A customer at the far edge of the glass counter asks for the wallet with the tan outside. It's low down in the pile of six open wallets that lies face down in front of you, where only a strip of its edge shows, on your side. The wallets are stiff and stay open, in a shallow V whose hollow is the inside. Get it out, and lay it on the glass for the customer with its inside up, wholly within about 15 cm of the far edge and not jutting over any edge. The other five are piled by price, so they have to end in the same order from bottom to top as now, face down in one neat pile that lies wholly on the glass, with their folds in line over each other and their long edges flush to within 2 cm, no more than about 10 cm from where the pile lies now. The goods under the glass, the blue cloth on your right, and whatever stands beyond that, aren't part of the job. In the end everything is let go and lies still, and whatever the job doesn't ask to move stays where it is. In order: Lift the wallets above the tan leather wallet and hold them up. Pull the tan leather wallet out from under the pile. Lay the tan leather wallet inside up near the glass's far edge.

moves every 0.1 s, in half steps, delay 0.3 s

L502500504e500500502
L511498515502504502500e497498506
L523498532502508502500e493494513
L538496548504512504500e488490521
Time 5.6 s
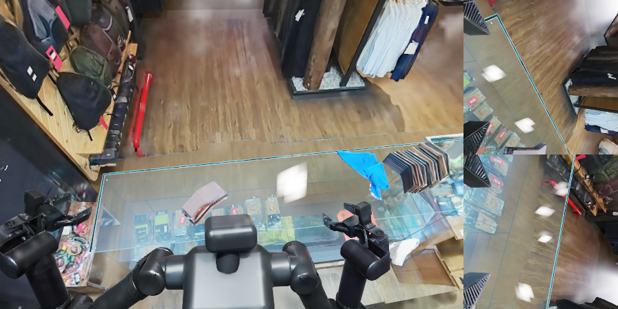C556 R607769367468558575592499540103e595780267 L363737362539558571587501451104e376748267

L551496559505514507500e485488527
L566494568505518507500e483486533
L579494576505520507500e480480538
L595494581507522509500e480476544
L609496580507524507500e482474547
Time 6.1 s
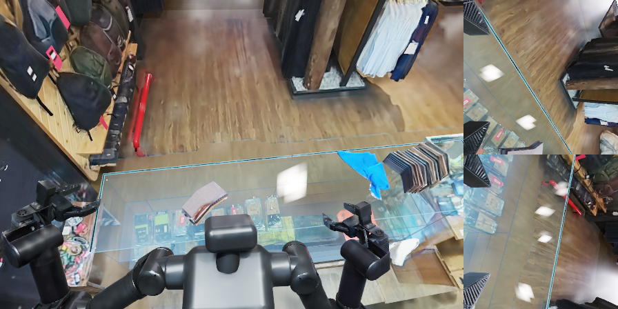C556 R607769367468558575592499540103e595780267 L371736372543557570583505444104e374747271

L622498576505524507500e481470550
L630502568504522504500e483466553
L639506559504522504500e485462553
L642512547502522504500e487458553
L644518533498520504500e489454553
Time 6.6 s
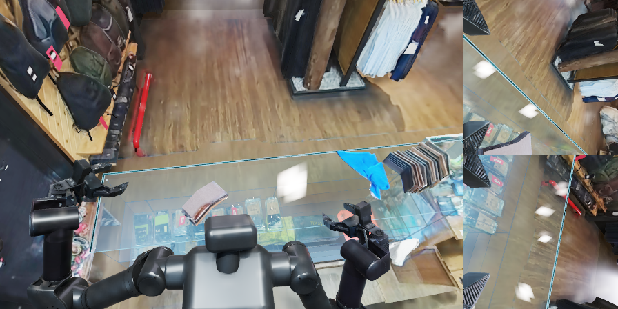C556 R607769367468558575592499540103e595780267 L397735391553555564571512431104e370740282

L641526521496516502500e491452551
L636534511494514503500e495450550
L625546498489510505500e498448548
L612552486487506505500e502446546
L597558477485502507500e504448541
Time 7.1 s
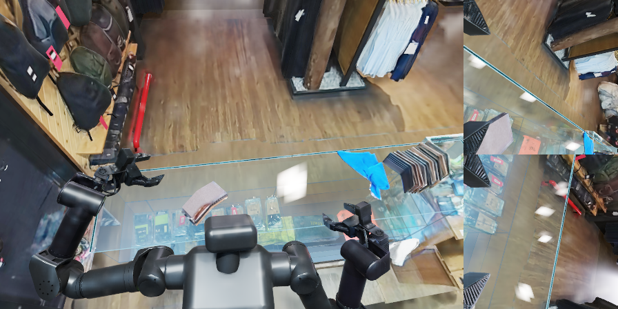C556 R607769367468558575592499540103e595780267 L431739401561556555560512421104e367730294

L579568469481500508500e506448541
L566570464481498510500e509446537
L546566462481494512500e511446531
L530558461482492516500e512446527
L518558461484490517500e514450523
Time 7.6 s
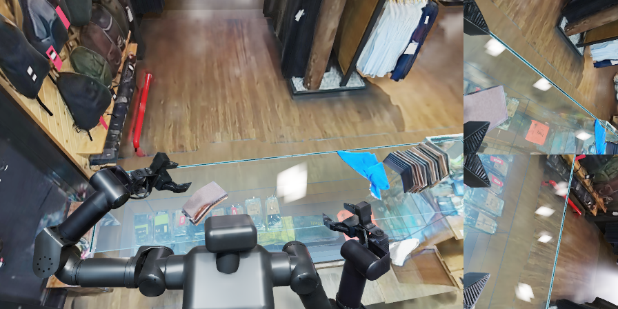C556 R607769367468558575592499540103e595780267 L455752398560564547558505419104e367719304

L506560458484490517500e512456519
L496554459484488517500e513462515
L491546465486490517500e513466515
L489540469489492515500e511470511
L486532475491492511500e509476507
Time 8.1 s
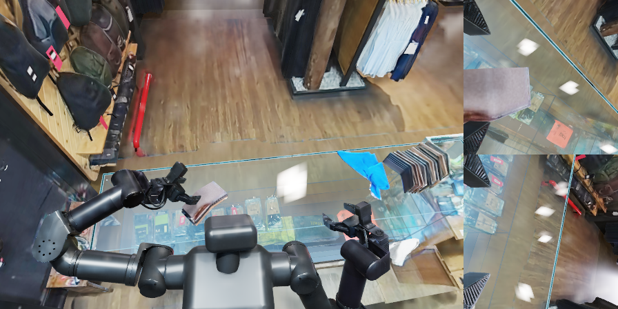C556 R607769367468558575592499540103e595780267 L461769387547579540566499425104e370707310

L488522481493494509500e508482505
L493510489495496506500e504490504
L498504496e502494502
L498502498
hold
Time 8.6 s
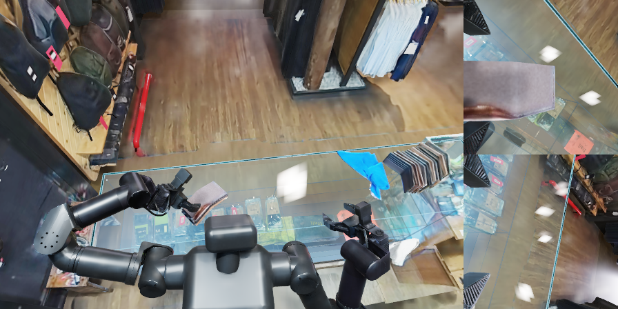C556 R607769367468558575592499540103e595780267 L459777381536586536572500430104e373701312

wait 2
L508508503
L520514506
L524522504
L522522504
L518516504500504502500
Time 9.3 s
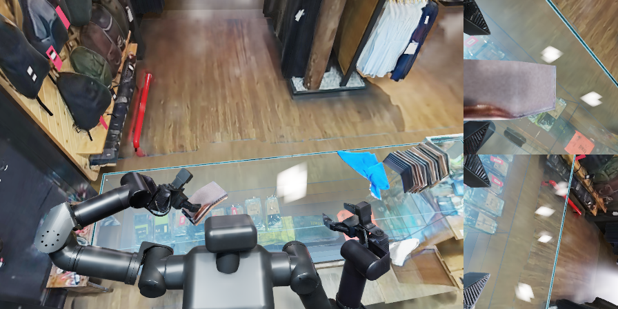C556 R607769367468558575592499540103e595780267 L460778381535586536572500431104e373700314

L518516504
L522518506
L524520506
L524520504
L520516504
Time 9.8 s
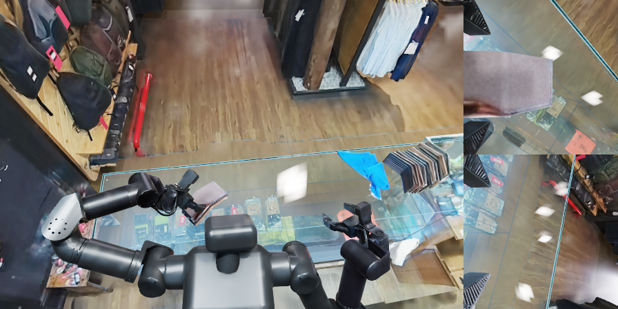C556 R607769367468558575592499540103e595780267 L465782382535586536571500430104e377696319

L512520503
L508526505
L505530507
L506532505
L504530504
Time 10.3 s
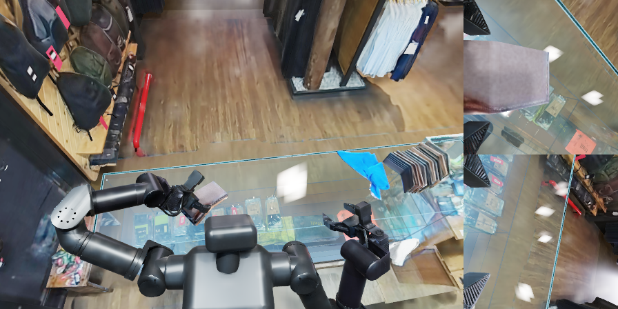C556 R607769367468558575592499540103e595780267 L469786384535586536571500429104e380694325

L504526502
L502524502
L502522502
L502514502500500500480
L502506502500500500480
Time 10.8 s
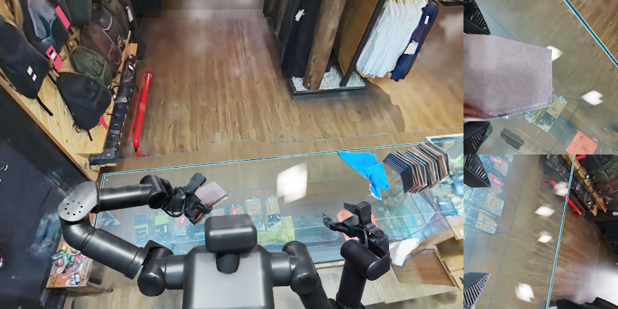C556 R607769367468558575592499540103e595780267 L470792385535586536571500429104e382695329

L500502502500500500483
L500502500500500500489
L500502500500500500489
L500502500500500500489
L500490500
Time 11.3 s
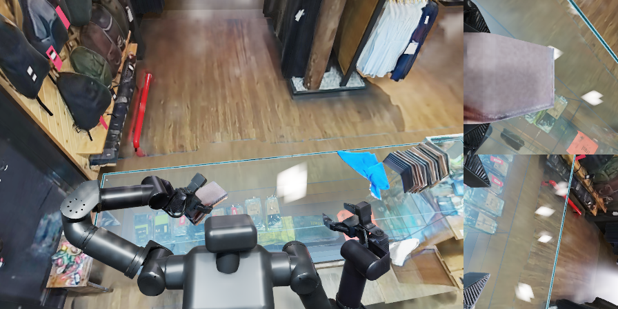C556 R607769367468558575592499540103e595780267 L471794385535586536571500429095e382696330

L500478500
L502468502
L503462506
L503460508
L503468510
L503480510
L503490506
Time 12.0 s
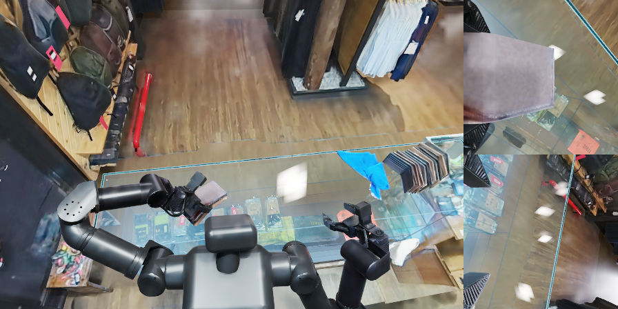C556 R607769367468558575592499540103e595780267 L470790384535587534571500429095e382694329

L504494504
L504494504
L504494504
L504494504
L502496504
L502498504
hold
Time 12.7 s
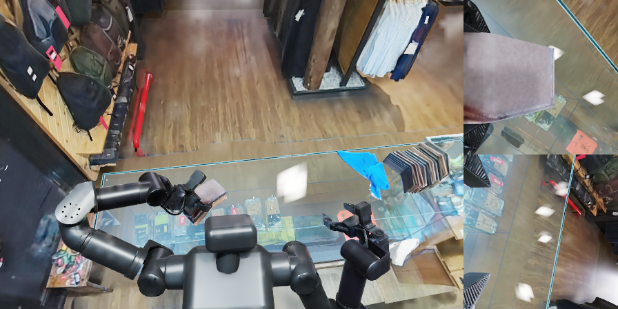C556 R607769367468558575592499540103e595780267 L470787385535587535571500429095e382693327

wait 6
L491496505e497502494
L466486517502496502490e484510478
L433472534506490505490e468522457
L404460543508486503490e457538440
L383454543508482503490e453554427
L372456536506478501490e453568425
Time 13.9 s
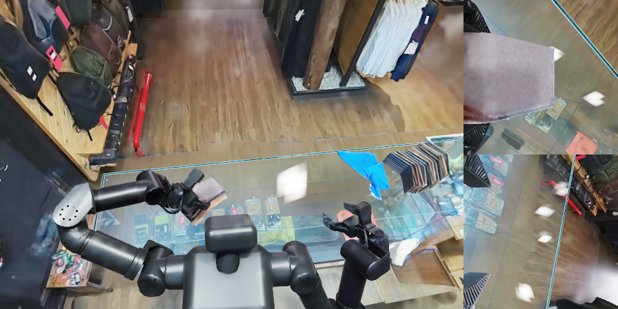C556 R607769367468558575592499540103e595780267 L466785387533587536572501430095e380695325

L373462524504478496490e458580430
L383472509501478494490e468588437
L400484497499482494490e478588452
L420492493497486492490e487580465
L447498489497490492490e494564475
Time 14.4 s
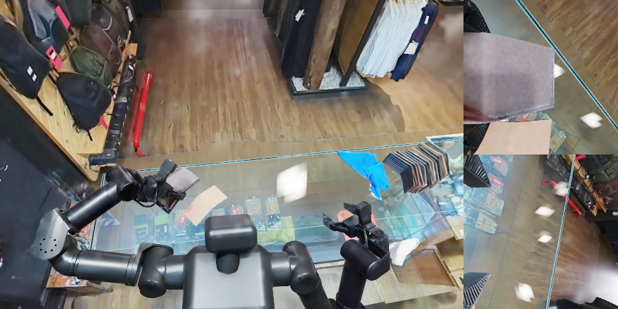C556 R607769367468558575592499540103e595780267 L436777394525587543581505442095e370709309

L469506489497494494490e497542486
L491504493e499522494
L498496502
L500496500
hold
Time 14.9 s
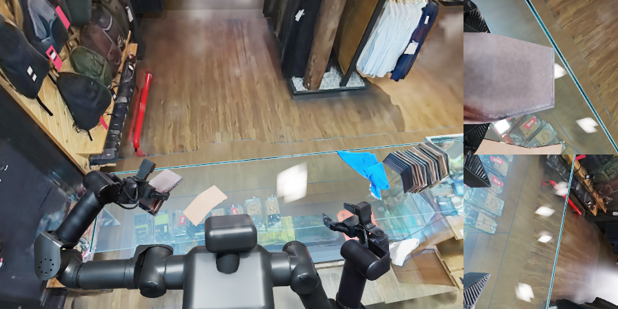C556 R607769367468558575592499540103e595780267 L421777391525587543586500450095e367724302

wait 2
R502500500e502498500
R506498501498498496500e510492499
R512496503497496492500e522482498
R518492506495494487500e536472497
R521490508492490483500e546462500
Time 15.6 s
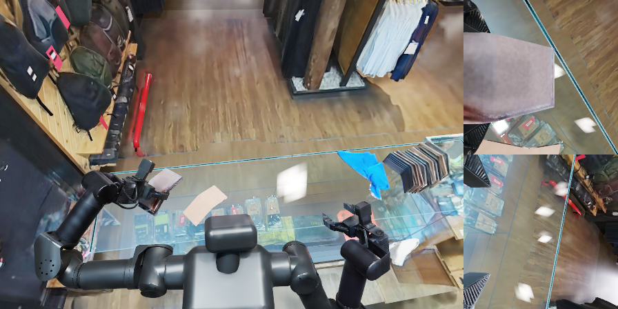C556 R607769368468558575592499540103e596779267 L421776392525587543586500450095e367725302

R525486512490488481500e554450503
R525484516490486479500e560442506
R526480523490484475500e562432508
R521476528488480473500e567422518
R515474536487476471500e568414528
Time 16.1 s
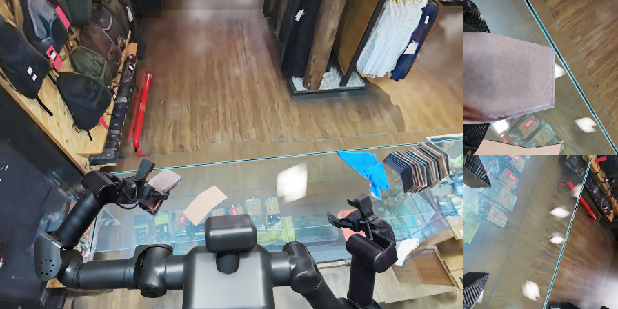C556 R612766370470566569587490548103e606771268 L421776392525587543586500450095e367725302

R506472545487474471500e565406540
R495472552487472471500e561402552
R483474559484468472500e554400563
R468478567484464472500e545398578
R453484576486462473500e534400590
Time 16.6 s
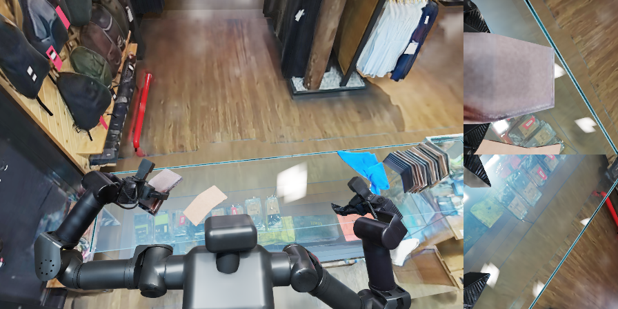C556 R615759379475579556571476566103e621751275 L421776392525587543586500450095e367725302

R432492578486460477500e521406602
R414502578484458478500e510414613
R396510577486456481500e495424624
R377522573485454485500e480436627
R364532564485452489500e468448632
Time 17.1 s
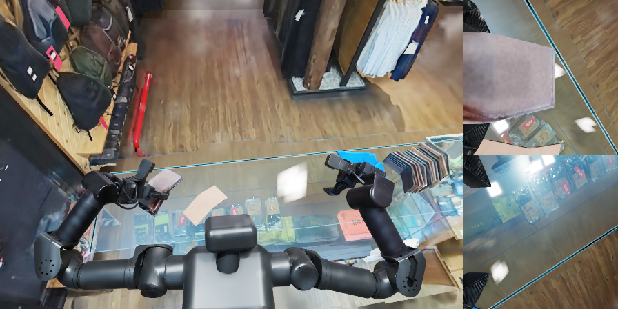C556 R603755397479590539540472587103e630727296 L421776392525587543586500450095e367725302

R348542554485452493500e454462632
R338552541484452495500e442476631
R327558524482452498500e430490626
R323562508482454502500e423502617
R322564494484456504500e416512607
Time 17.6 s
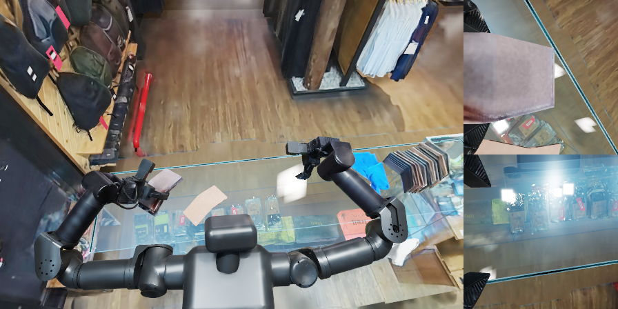C556 R569761413477595519498480598103e623714327 L421776392525587543586500450095e367725302

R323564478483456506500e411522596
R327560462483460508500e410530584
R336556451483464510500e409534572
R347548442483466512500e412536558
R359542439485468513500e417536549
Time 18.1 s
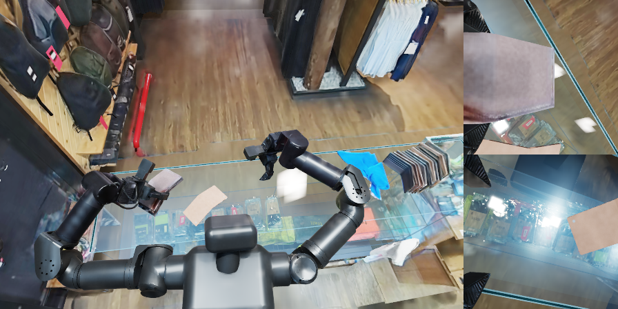C556 R525775412471596494460493591103e604715354 L421777392525587543586500450095e367725302

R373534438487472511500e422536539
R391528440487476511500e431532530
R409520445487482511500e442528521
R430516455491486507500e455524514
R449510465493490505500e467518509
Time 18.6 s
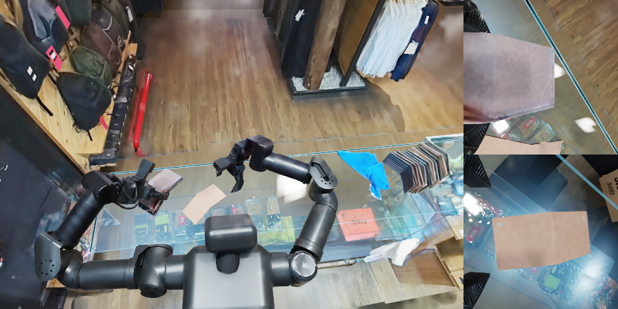C556 R490785398466590474437499577103e584723367 L421777392525587543586500450095e367725302

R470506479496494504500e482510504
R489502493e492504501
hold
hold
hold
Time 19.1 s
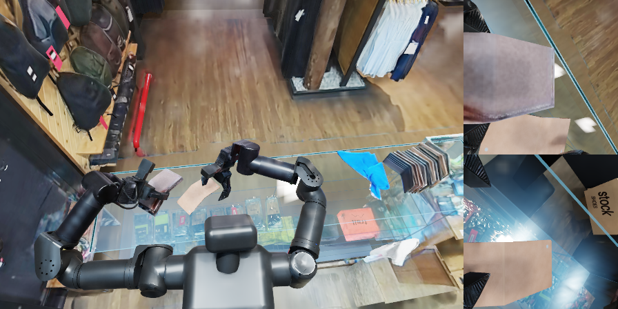C556 R477788389465587465429500571103e574727370 L421777392525587543586500450095e367725302

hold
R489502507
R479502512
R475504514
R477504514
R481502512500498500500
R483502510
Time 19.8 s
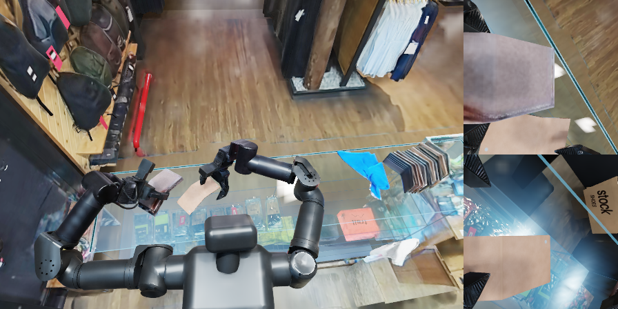C556 R474788390464587465430500571103e572728371 L421777392525587543586500450095e367725302

R485502511
R487502509
R487502509
R487502507
R489502507
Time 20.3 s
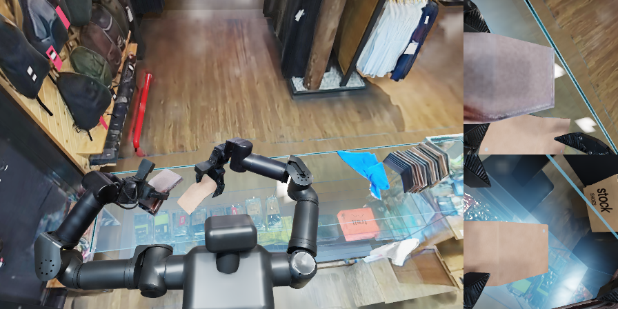C556 R469789393465586464429500570103e566728372 L421777392525587543586500450095e367725302

R489502505
R491502505
R491502505
R493500505
R494500503
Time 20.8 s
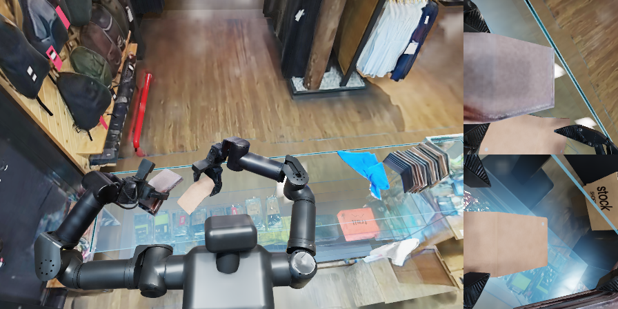C556 R466789395465586464429500570103e562729372 L421777392525587543586500450095e367725302

R494500503500498500500
R496502504
R496502504
R496502504
R496500502
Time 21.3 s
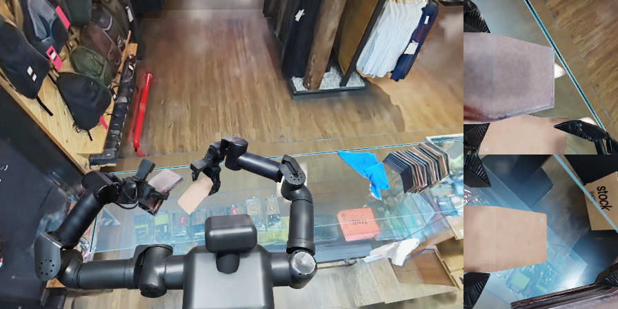C556 R465789396465586464429500570103e560729372 L421777392525587543586500450095e367725302

R496500502
R496500502
R496502504
R496502504
R496502504
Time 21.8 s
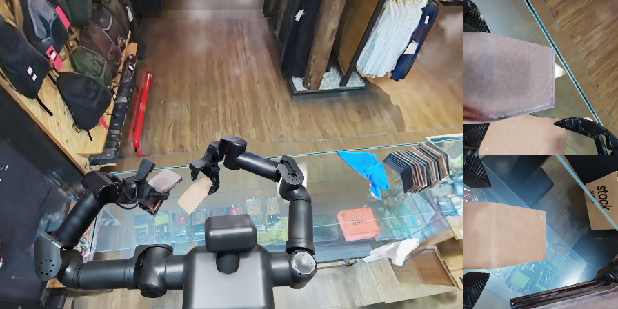C556 R464789397465586464428500570103e558729372 L421777392525587543586500450095e367725302

hold
R498500502
R498500502
hold
hold
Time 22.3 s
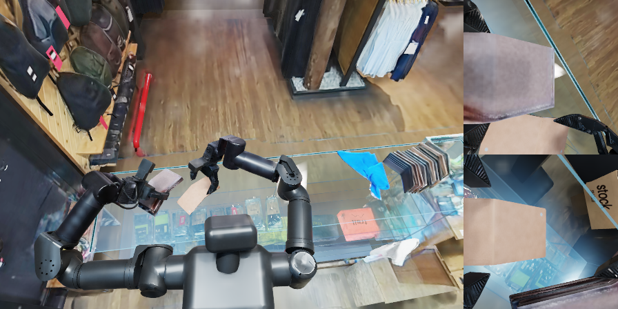C556 R463790397465586464428500570103e557729372 L421777392525587543586500450095e367725302

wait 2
R498512498
R496522496
R496528496
R498518496
R498516496
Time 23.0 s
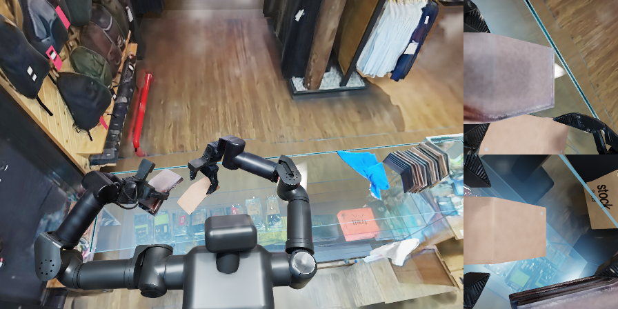C556 R462791397465586464428500570103e556730372 L421777392525587543586500450095e367725302

R496516498
R496518496
R498518496
R498518498
R498514498
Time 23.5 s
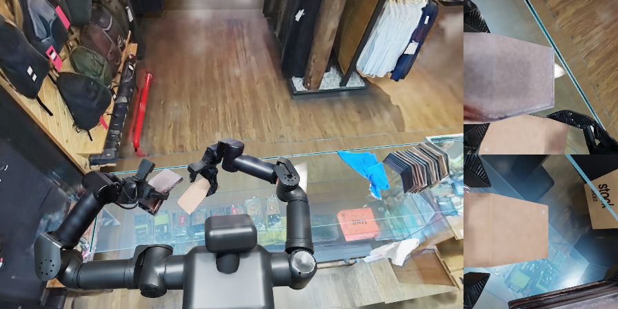C556 R461795397465586464428500570103e555732372 L421777391525587543586500450095e367725302

R500506498500498500479
R500502500500498500479
R502502500500500500482
R500504498500500498489
R500504498500500498489
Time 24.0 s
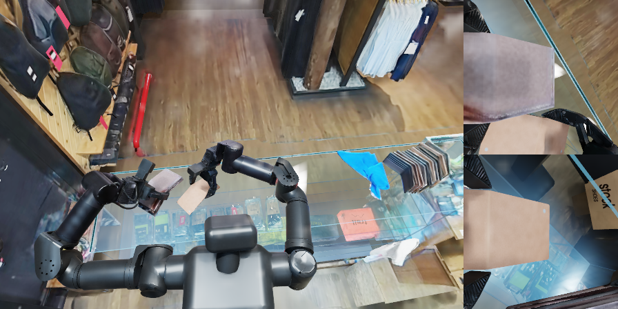C556 R461797396465586464428500569098e555733372 L421777392525587543586500450095e367725302

R500502498500500500489
R502490500
R502478500
R502470500
R500466500
R500476500
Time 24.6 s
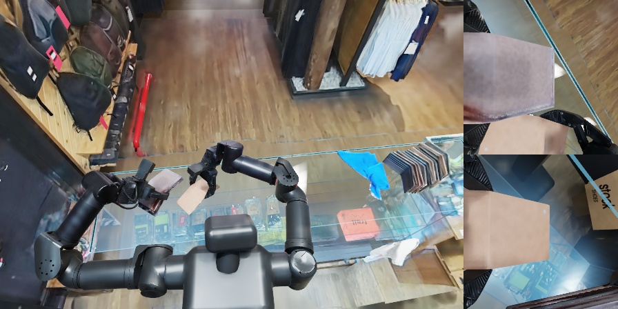C556 R461797396465586464428500569095e555733372 L421777391525587543586500450095e367725302

R500488502
R500496500
hold
hold
hold
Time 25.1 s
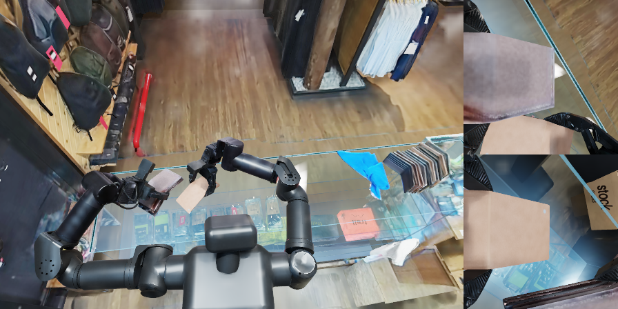C556 R461792396465586464428500569095e556730372 L421777391525587543586500450095e367725302

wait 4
R503500508504502500490e506498501
R511498531511504507490e522500500
R526496563521508514490e548502498
R544492590530512521490e571504495
R558484608538514526490e592506486
R575470617545516530490e607506478
R592452617551516533490e620506465
R609436606553514533490e625504451
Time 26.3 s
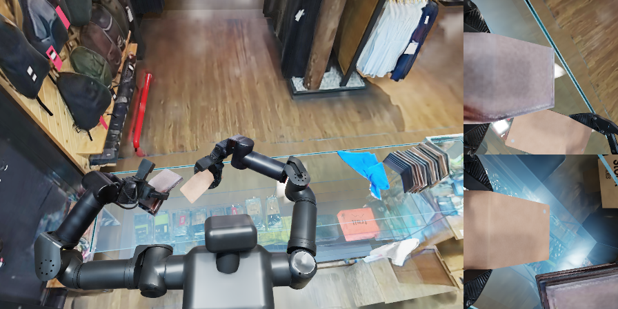C556 R466790411453587483434478572095e567730371 L421777391525587543586500450095e367725302

R620422588555512531490e627502435
R629410562558510529490e626498421
R630402532558506527490e619494409
R624402502556502523490e608492400
R617408473550498521490e594490394
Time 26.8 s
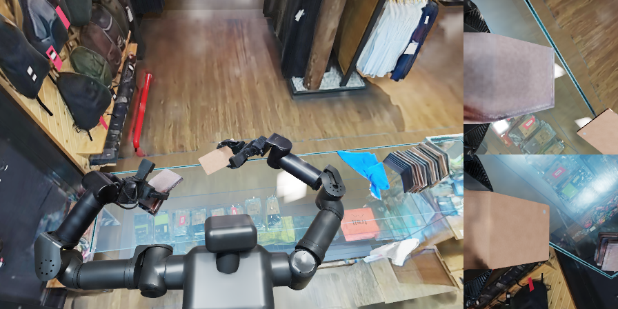C556 R491773438430566528455429555095e596731359 L421777391525587543586500450095e367725302

R603416449545496516490e580486393
R588430438539496512490e564484397
R569444432531494509490e549486408
R552460437524492506490e533488425
R537472449518494504490e521490444
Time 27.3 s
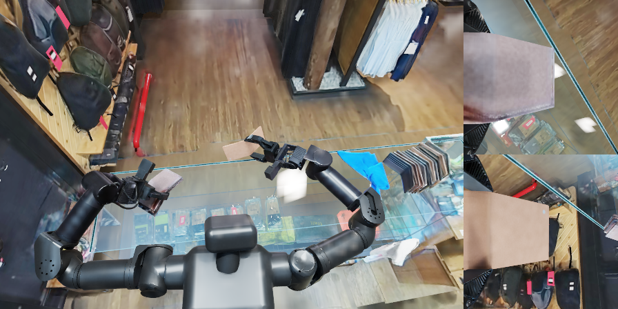C556 R519749435420532551472405515094e620728336 L421777391525587543586500450095e367725302

R521486468510496501490e513494465
R507498485e505498486
R500502496
hold
hold
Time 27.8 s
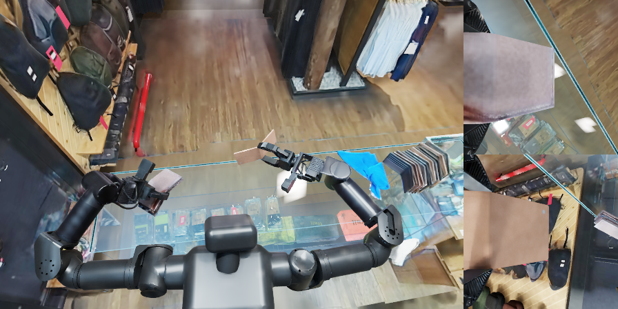C556 R529740423417519552476403497094e627725320 L421777391525587543586500450095e367725302

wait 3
L504500502e500492502
L517500510502502504490e501476508
L541504514503506506490e504454518
L565514512503510508490e509438531
L586524508503514508490e514428543
L607536498501520508490e523422558
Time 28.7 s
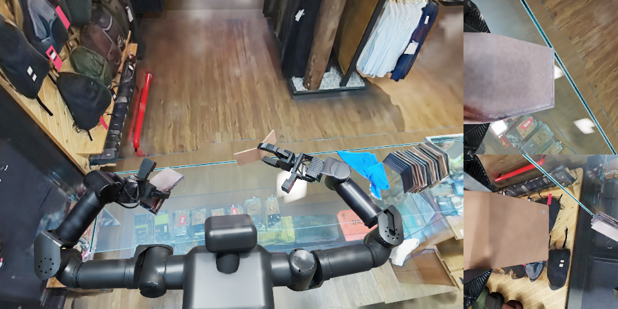C556 R529740422417519552476403497094e627725320 L423776393525586544586501449095e368721303

L622550483497522506490e531428573
L630556466494522501490e539438582
L627560454490522497490e543454582
L613556446490520497490e543466576
L589546452492514497490e536480562
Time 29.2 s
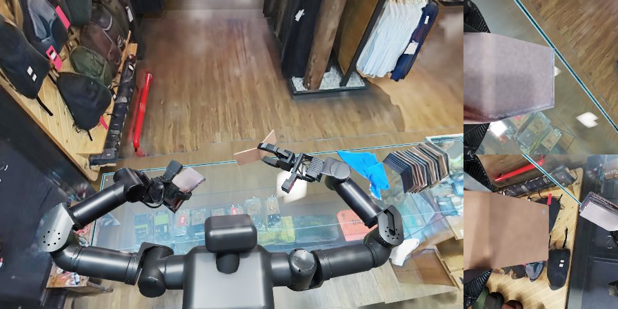C556 R529740422416519552476403497094e627725320 L449781395528585544579506439095e372705315

L556532463494510497490e524490540
L522516482496504500490e512496519
L505506494
hold
hold
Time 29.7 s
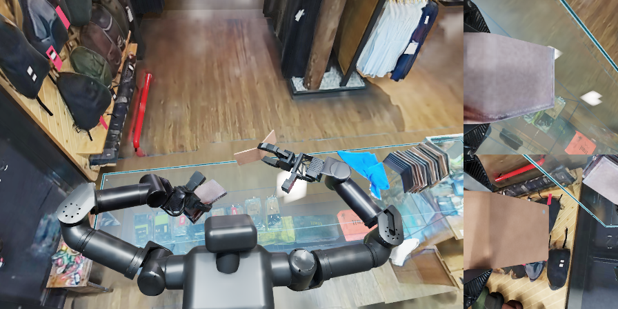C556 R529740422416519552476403497094e627725320 L470791385536586536571500429095e380699329

hold
L502508502
L500518502
L500520502
L498520500
L498512500500500500514
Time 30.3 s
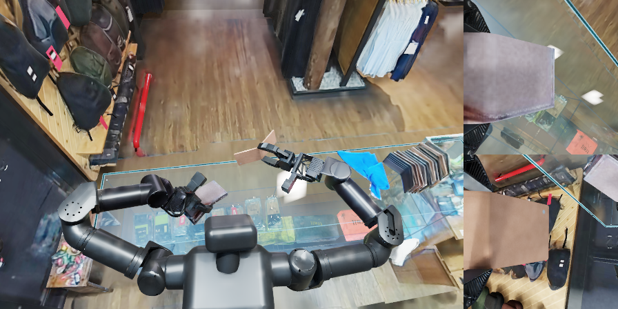C556 R529740422416519551476403497095e627725320 L471792385535587535571500429095e380699330

L498506500500500500510
L500502500500500500508
hold
L498504498
L498504498
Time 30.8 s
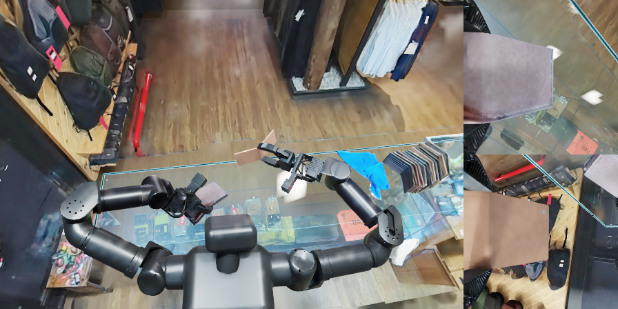C556 R529740422416519551476403497095e627725320 L471795385536586536571500429101e381700331

L498504498
L498504498
L496492496
L494480495
L494470495
L496466496
L497466494
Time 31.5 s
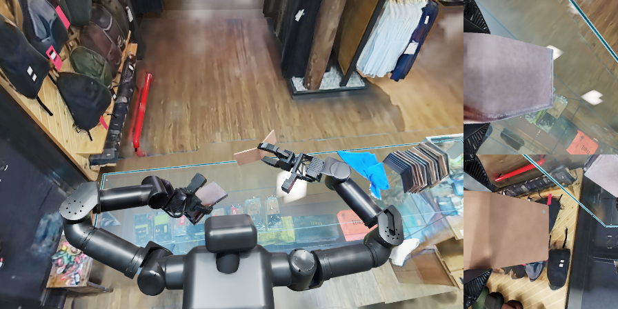C556 R529740422416519551476403497095e627725320 L470794385535587535571500429103e380700330

L495468493
L496474496
L500484498
L500494498
hold
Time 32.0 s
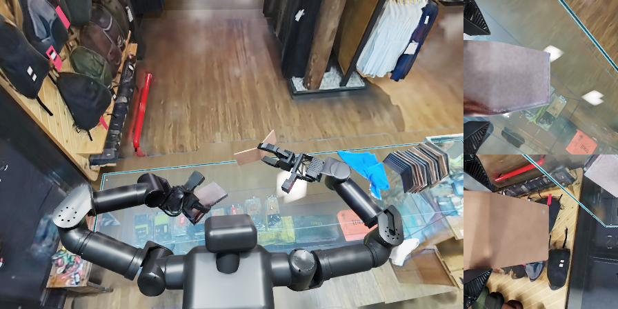C556 R529740422416519551476403497095e627725320 L469787384535587535571500430103e379698326

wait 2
L508498505500502498500e502500504
L528490527503502488500e505502513
L553478557508502477500e508508523
L573464581511504467500e511514533
L590452593514508459500e516522542
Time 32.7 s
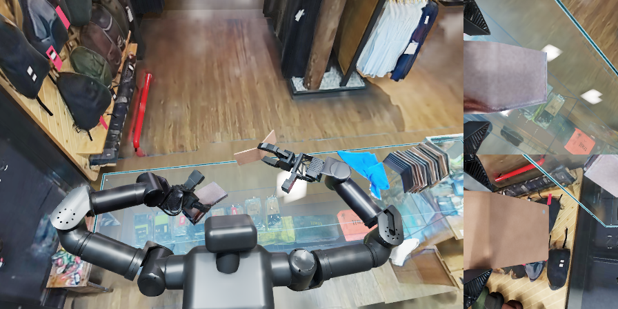C556 R529740422416519551476403497095e627725320 L470785385538586536570499429103e379698326

L599440598518514453500e518528548
L602430590521520452500e521536552
L597424577523524452500e521544552
L591420559526530454500e523550550
L577428535528532458500e522554546
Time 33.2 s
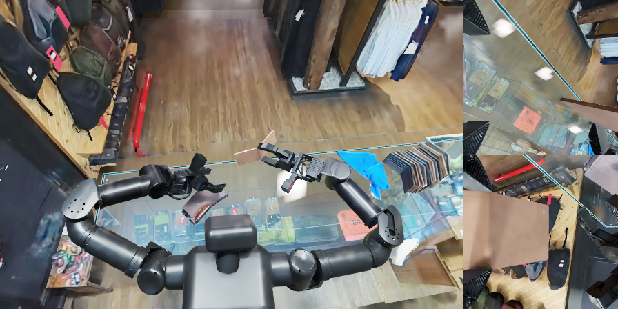C556 R529740422416519551476403497095e627725320 L492770406567561542561486422103e382702334

L561438516528532462500e522554540
L544452498525532468500e519552534
L529468489520528476500e518546526
L519482488516520483500e512536519
L511494491509512491500e509524511
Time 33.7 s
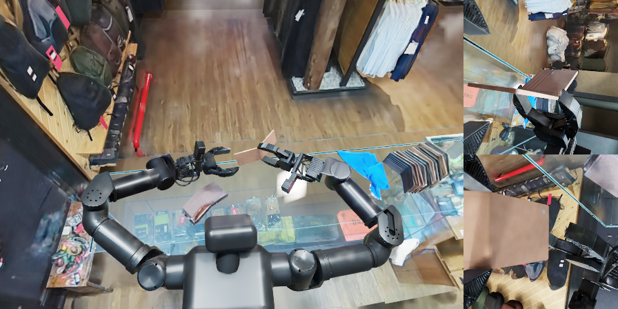C556 R529740422416519551476403497095e627725320 L512749416594520529531492405103e387713345

L507500495502504496500e504512504
hold
hold
hold
hold
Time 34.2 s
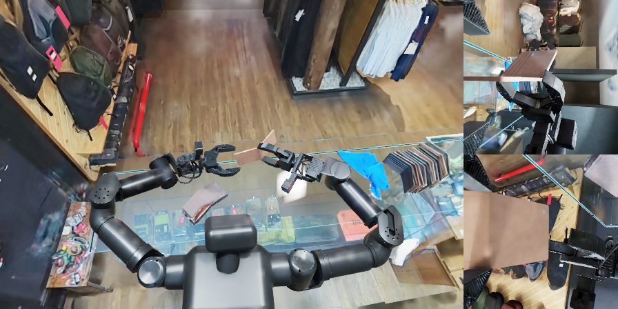C556 R529740422416519551476403497095e627725320 L515745414598508518518498402103e389720348

L500500500500500500460
L500500500500500500460
L500500500500500500460
L500500500500500500460
L500500500500500500460
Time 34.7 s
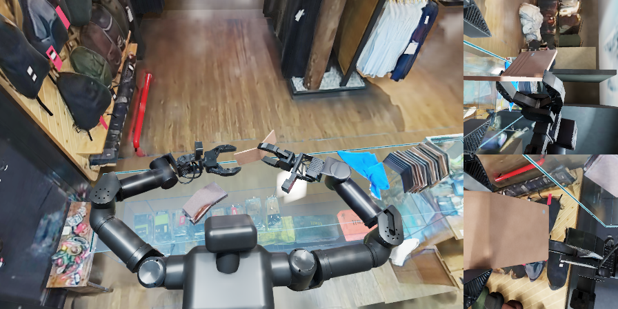C556 R529740422416519551476403497095e627725320 L515745414598508518518498402091e389720348

L500500500500500500460
L500500500500500500460
L500500500500500500469
L500500500500500500483
hold
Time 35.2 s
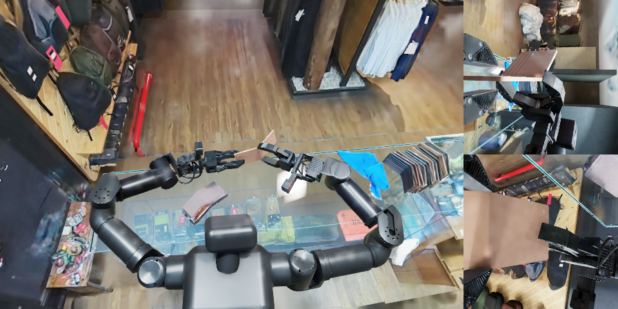C556 R529740422416519551476403497095e627725320 L515745414598508518518498402025e389720348

hold
hold
R500500500500500500514
R500500500500500500509
R500500500500500500507
hold
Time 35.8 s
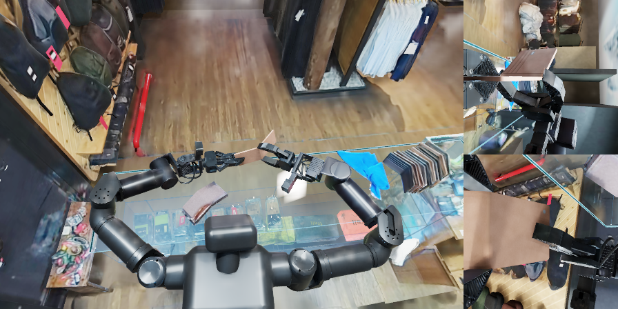C556 R529740422417519552476403497095e627725320 L515745414598508518518499402004e389720348

hold
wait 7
R523496490e506496482
R570486462e515486443
R610474442e520478411
R597476451e515482421
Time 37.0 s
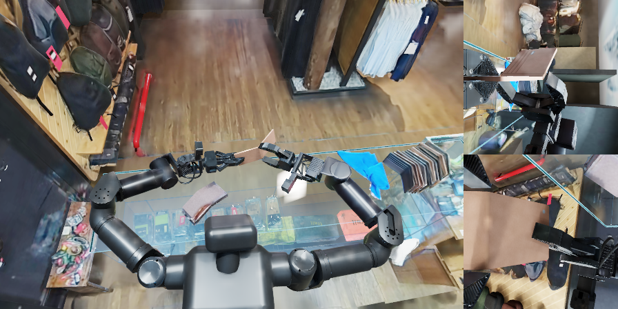C556 R529740422416519551476403497102e628725319 L515745414598508518518498402004e389720348

R548486478e506492460
R512496497
hold
hold
hold
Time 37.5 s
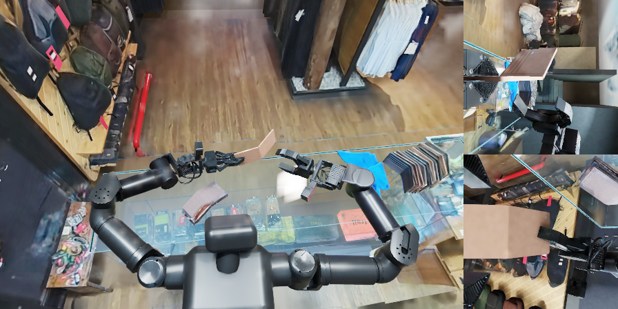C556 R545736412416519551475403497102e630722306 L515745414598508518518498402004e389720348

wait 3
L500504502502500500497e502500502
L495512508506498505497e502498502
L490526517511494511497e502496502
L485534527517492516497e502492502
L479544534520490520497e504488502
L470548541526488523497e504484502
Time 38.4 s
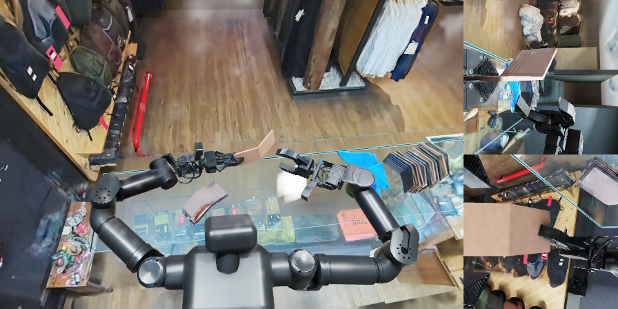C556 R546736412416519551476403497102e630722306 L514747415598509519519501402004e389720348

L462552547532486525497e504480502
L453554550535486529497e504478502
L445554549537488532497e504476500
L437546548541490532497e506474501
L431544546545494534497e506472501
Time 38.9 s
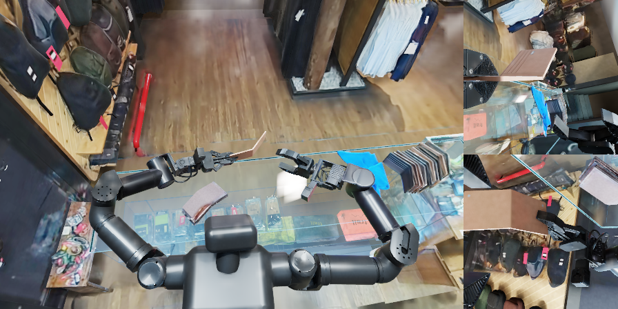C556 R546736412416519551476403497102e630722306 L507759425592522533527527408004e390717349

L426538543547496534497e506470499
L420532537547498534497e504470496
L415528528547504536497e503468494
L414522520547508536497e505466494
L411518512545510534497e505466492
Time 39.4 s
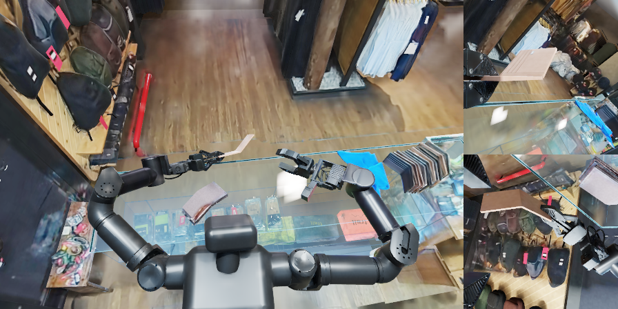C556 R546736412416519551476403497102e630722306 L490772436581531550518567428004e391711348

L410518500539514534497e503466490
L404518491535516535497e503466488
L403516483533518533497e503464486
L404512473527522533497e503466486
L401514467521522532497e503468486
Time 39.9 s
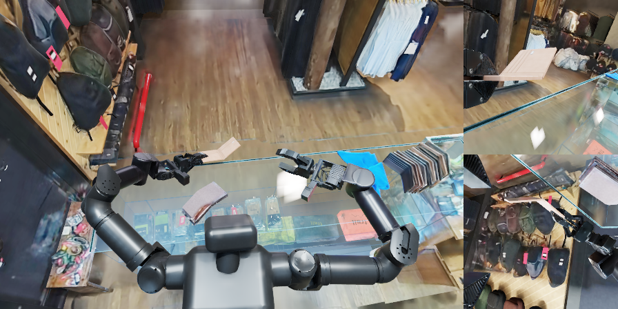C556 R546736412416519551476403497102e630722306 L468779439576535555488590459004e392703347

L401508467517520530497e501468484
L401510461514518527497e501470484
L405506459510518525497e501472486
L412504458504516522497e501476486
L421500465502512520497e501478488
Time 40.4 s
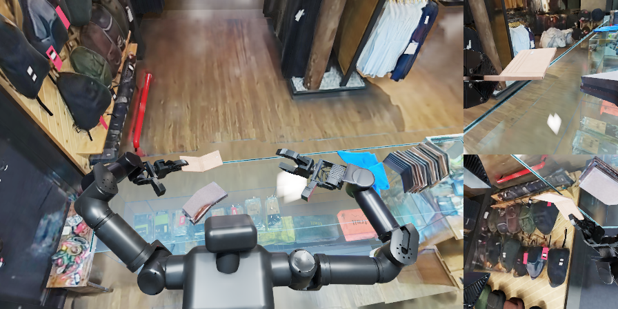C556 R546736412416519551476403497102e630722306 L444783430575545549458589483004e392696343

L431498467503510516497e501480488
L444496471501510514497e501484490
L458496478499506510497e501488492
L475494488499504506497e502492496
L490498495e502496498
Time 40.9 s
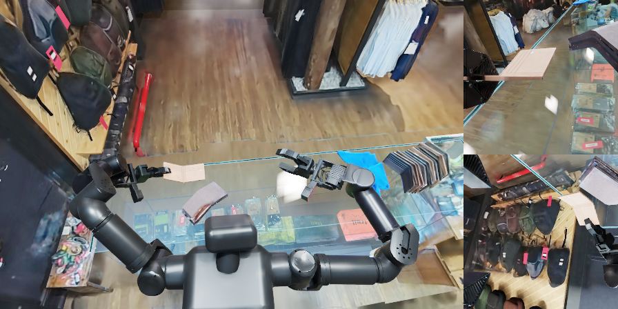C556 R546736412416519551476403497102e630722306 L424785420572556541441580492004e392691340

hold
hold
hold
hold
hold
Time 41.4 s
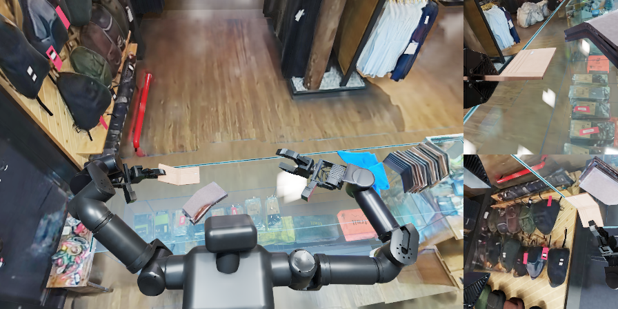C556 R546736412416519551476403497102e630722306 L419785418570559539438578493004e392690340

hold
L500510498
L500520498
L500522500
L500520498
L500512500500500498531
L498506500500498498531
L498502500500498500526
L498502500500500500510
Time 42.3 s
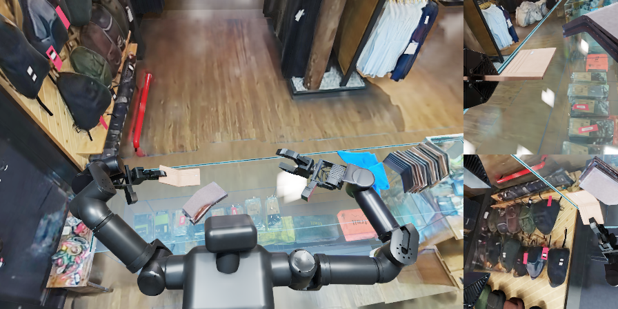C556 R546736412416519551476403497102e630722306 L420788418571560539438578494006e392691341

hold
hold
hold
hold
L491494493500498500540
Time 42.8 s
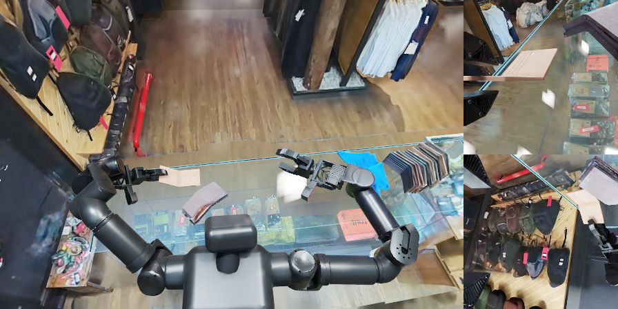C556 R546736412416519551476403497102e630722306 L419788418571559539438578494034e392692341

L483486490500500500540
L477482488500500500536
L475482490502498500518
L475480488502498500508
L479478488500498500527
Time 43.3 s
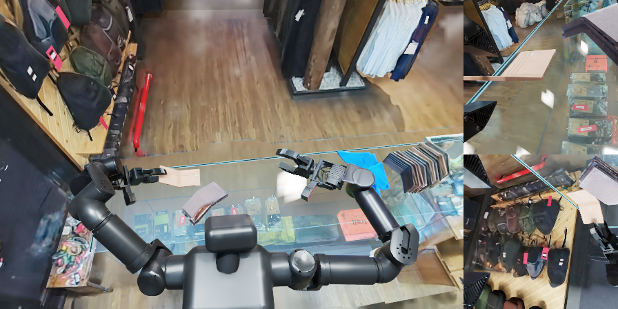C556 R546736412416519551476403497102e630722306 L418787416571559538438578494066e391691339

L483474492500500500525
L483474492500500500520
L480474494500498500508
L481474492
L483472492
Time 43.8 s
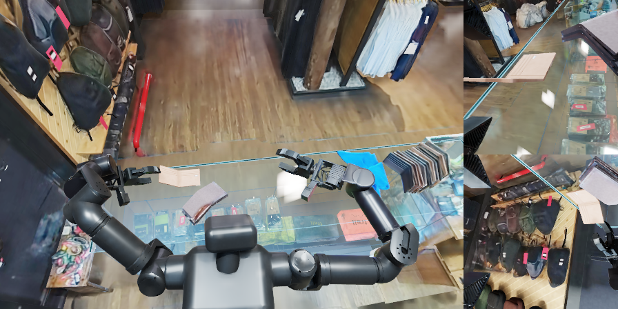C556 R546736412416519551476403497102e630722306 L413782414571559539438578494099e390689336

L483472492
L486480497
L492490499
L496498500
hold
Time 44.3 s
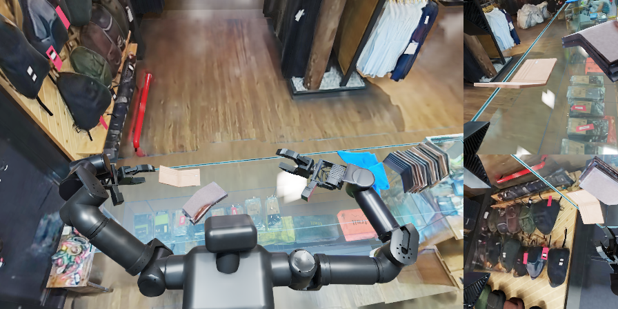C556 R546736412416519551476403497102e630722306 L410776412571559539438579493104e390686334

hold
hold
hold
hold
hold
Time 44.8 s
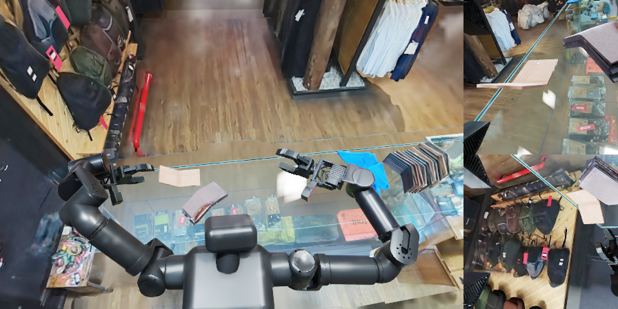C556 R546736412416519551476403497102e630722306 L409775412571559539438579493104e390686333

hold
hold
hold
hold
hold
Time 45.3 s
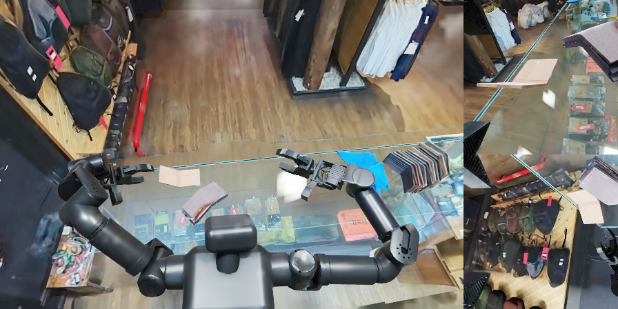C556 R546736412416519551476403497102e630722306 L409775412571559539438578493104e390686333

hold
hold
hold
hold
hold
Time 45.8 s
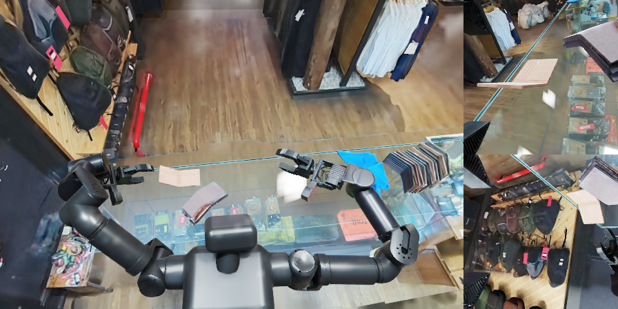C556 R546736412416519551476403497102e630722306 L409775412571559539438578493104e390686333

done
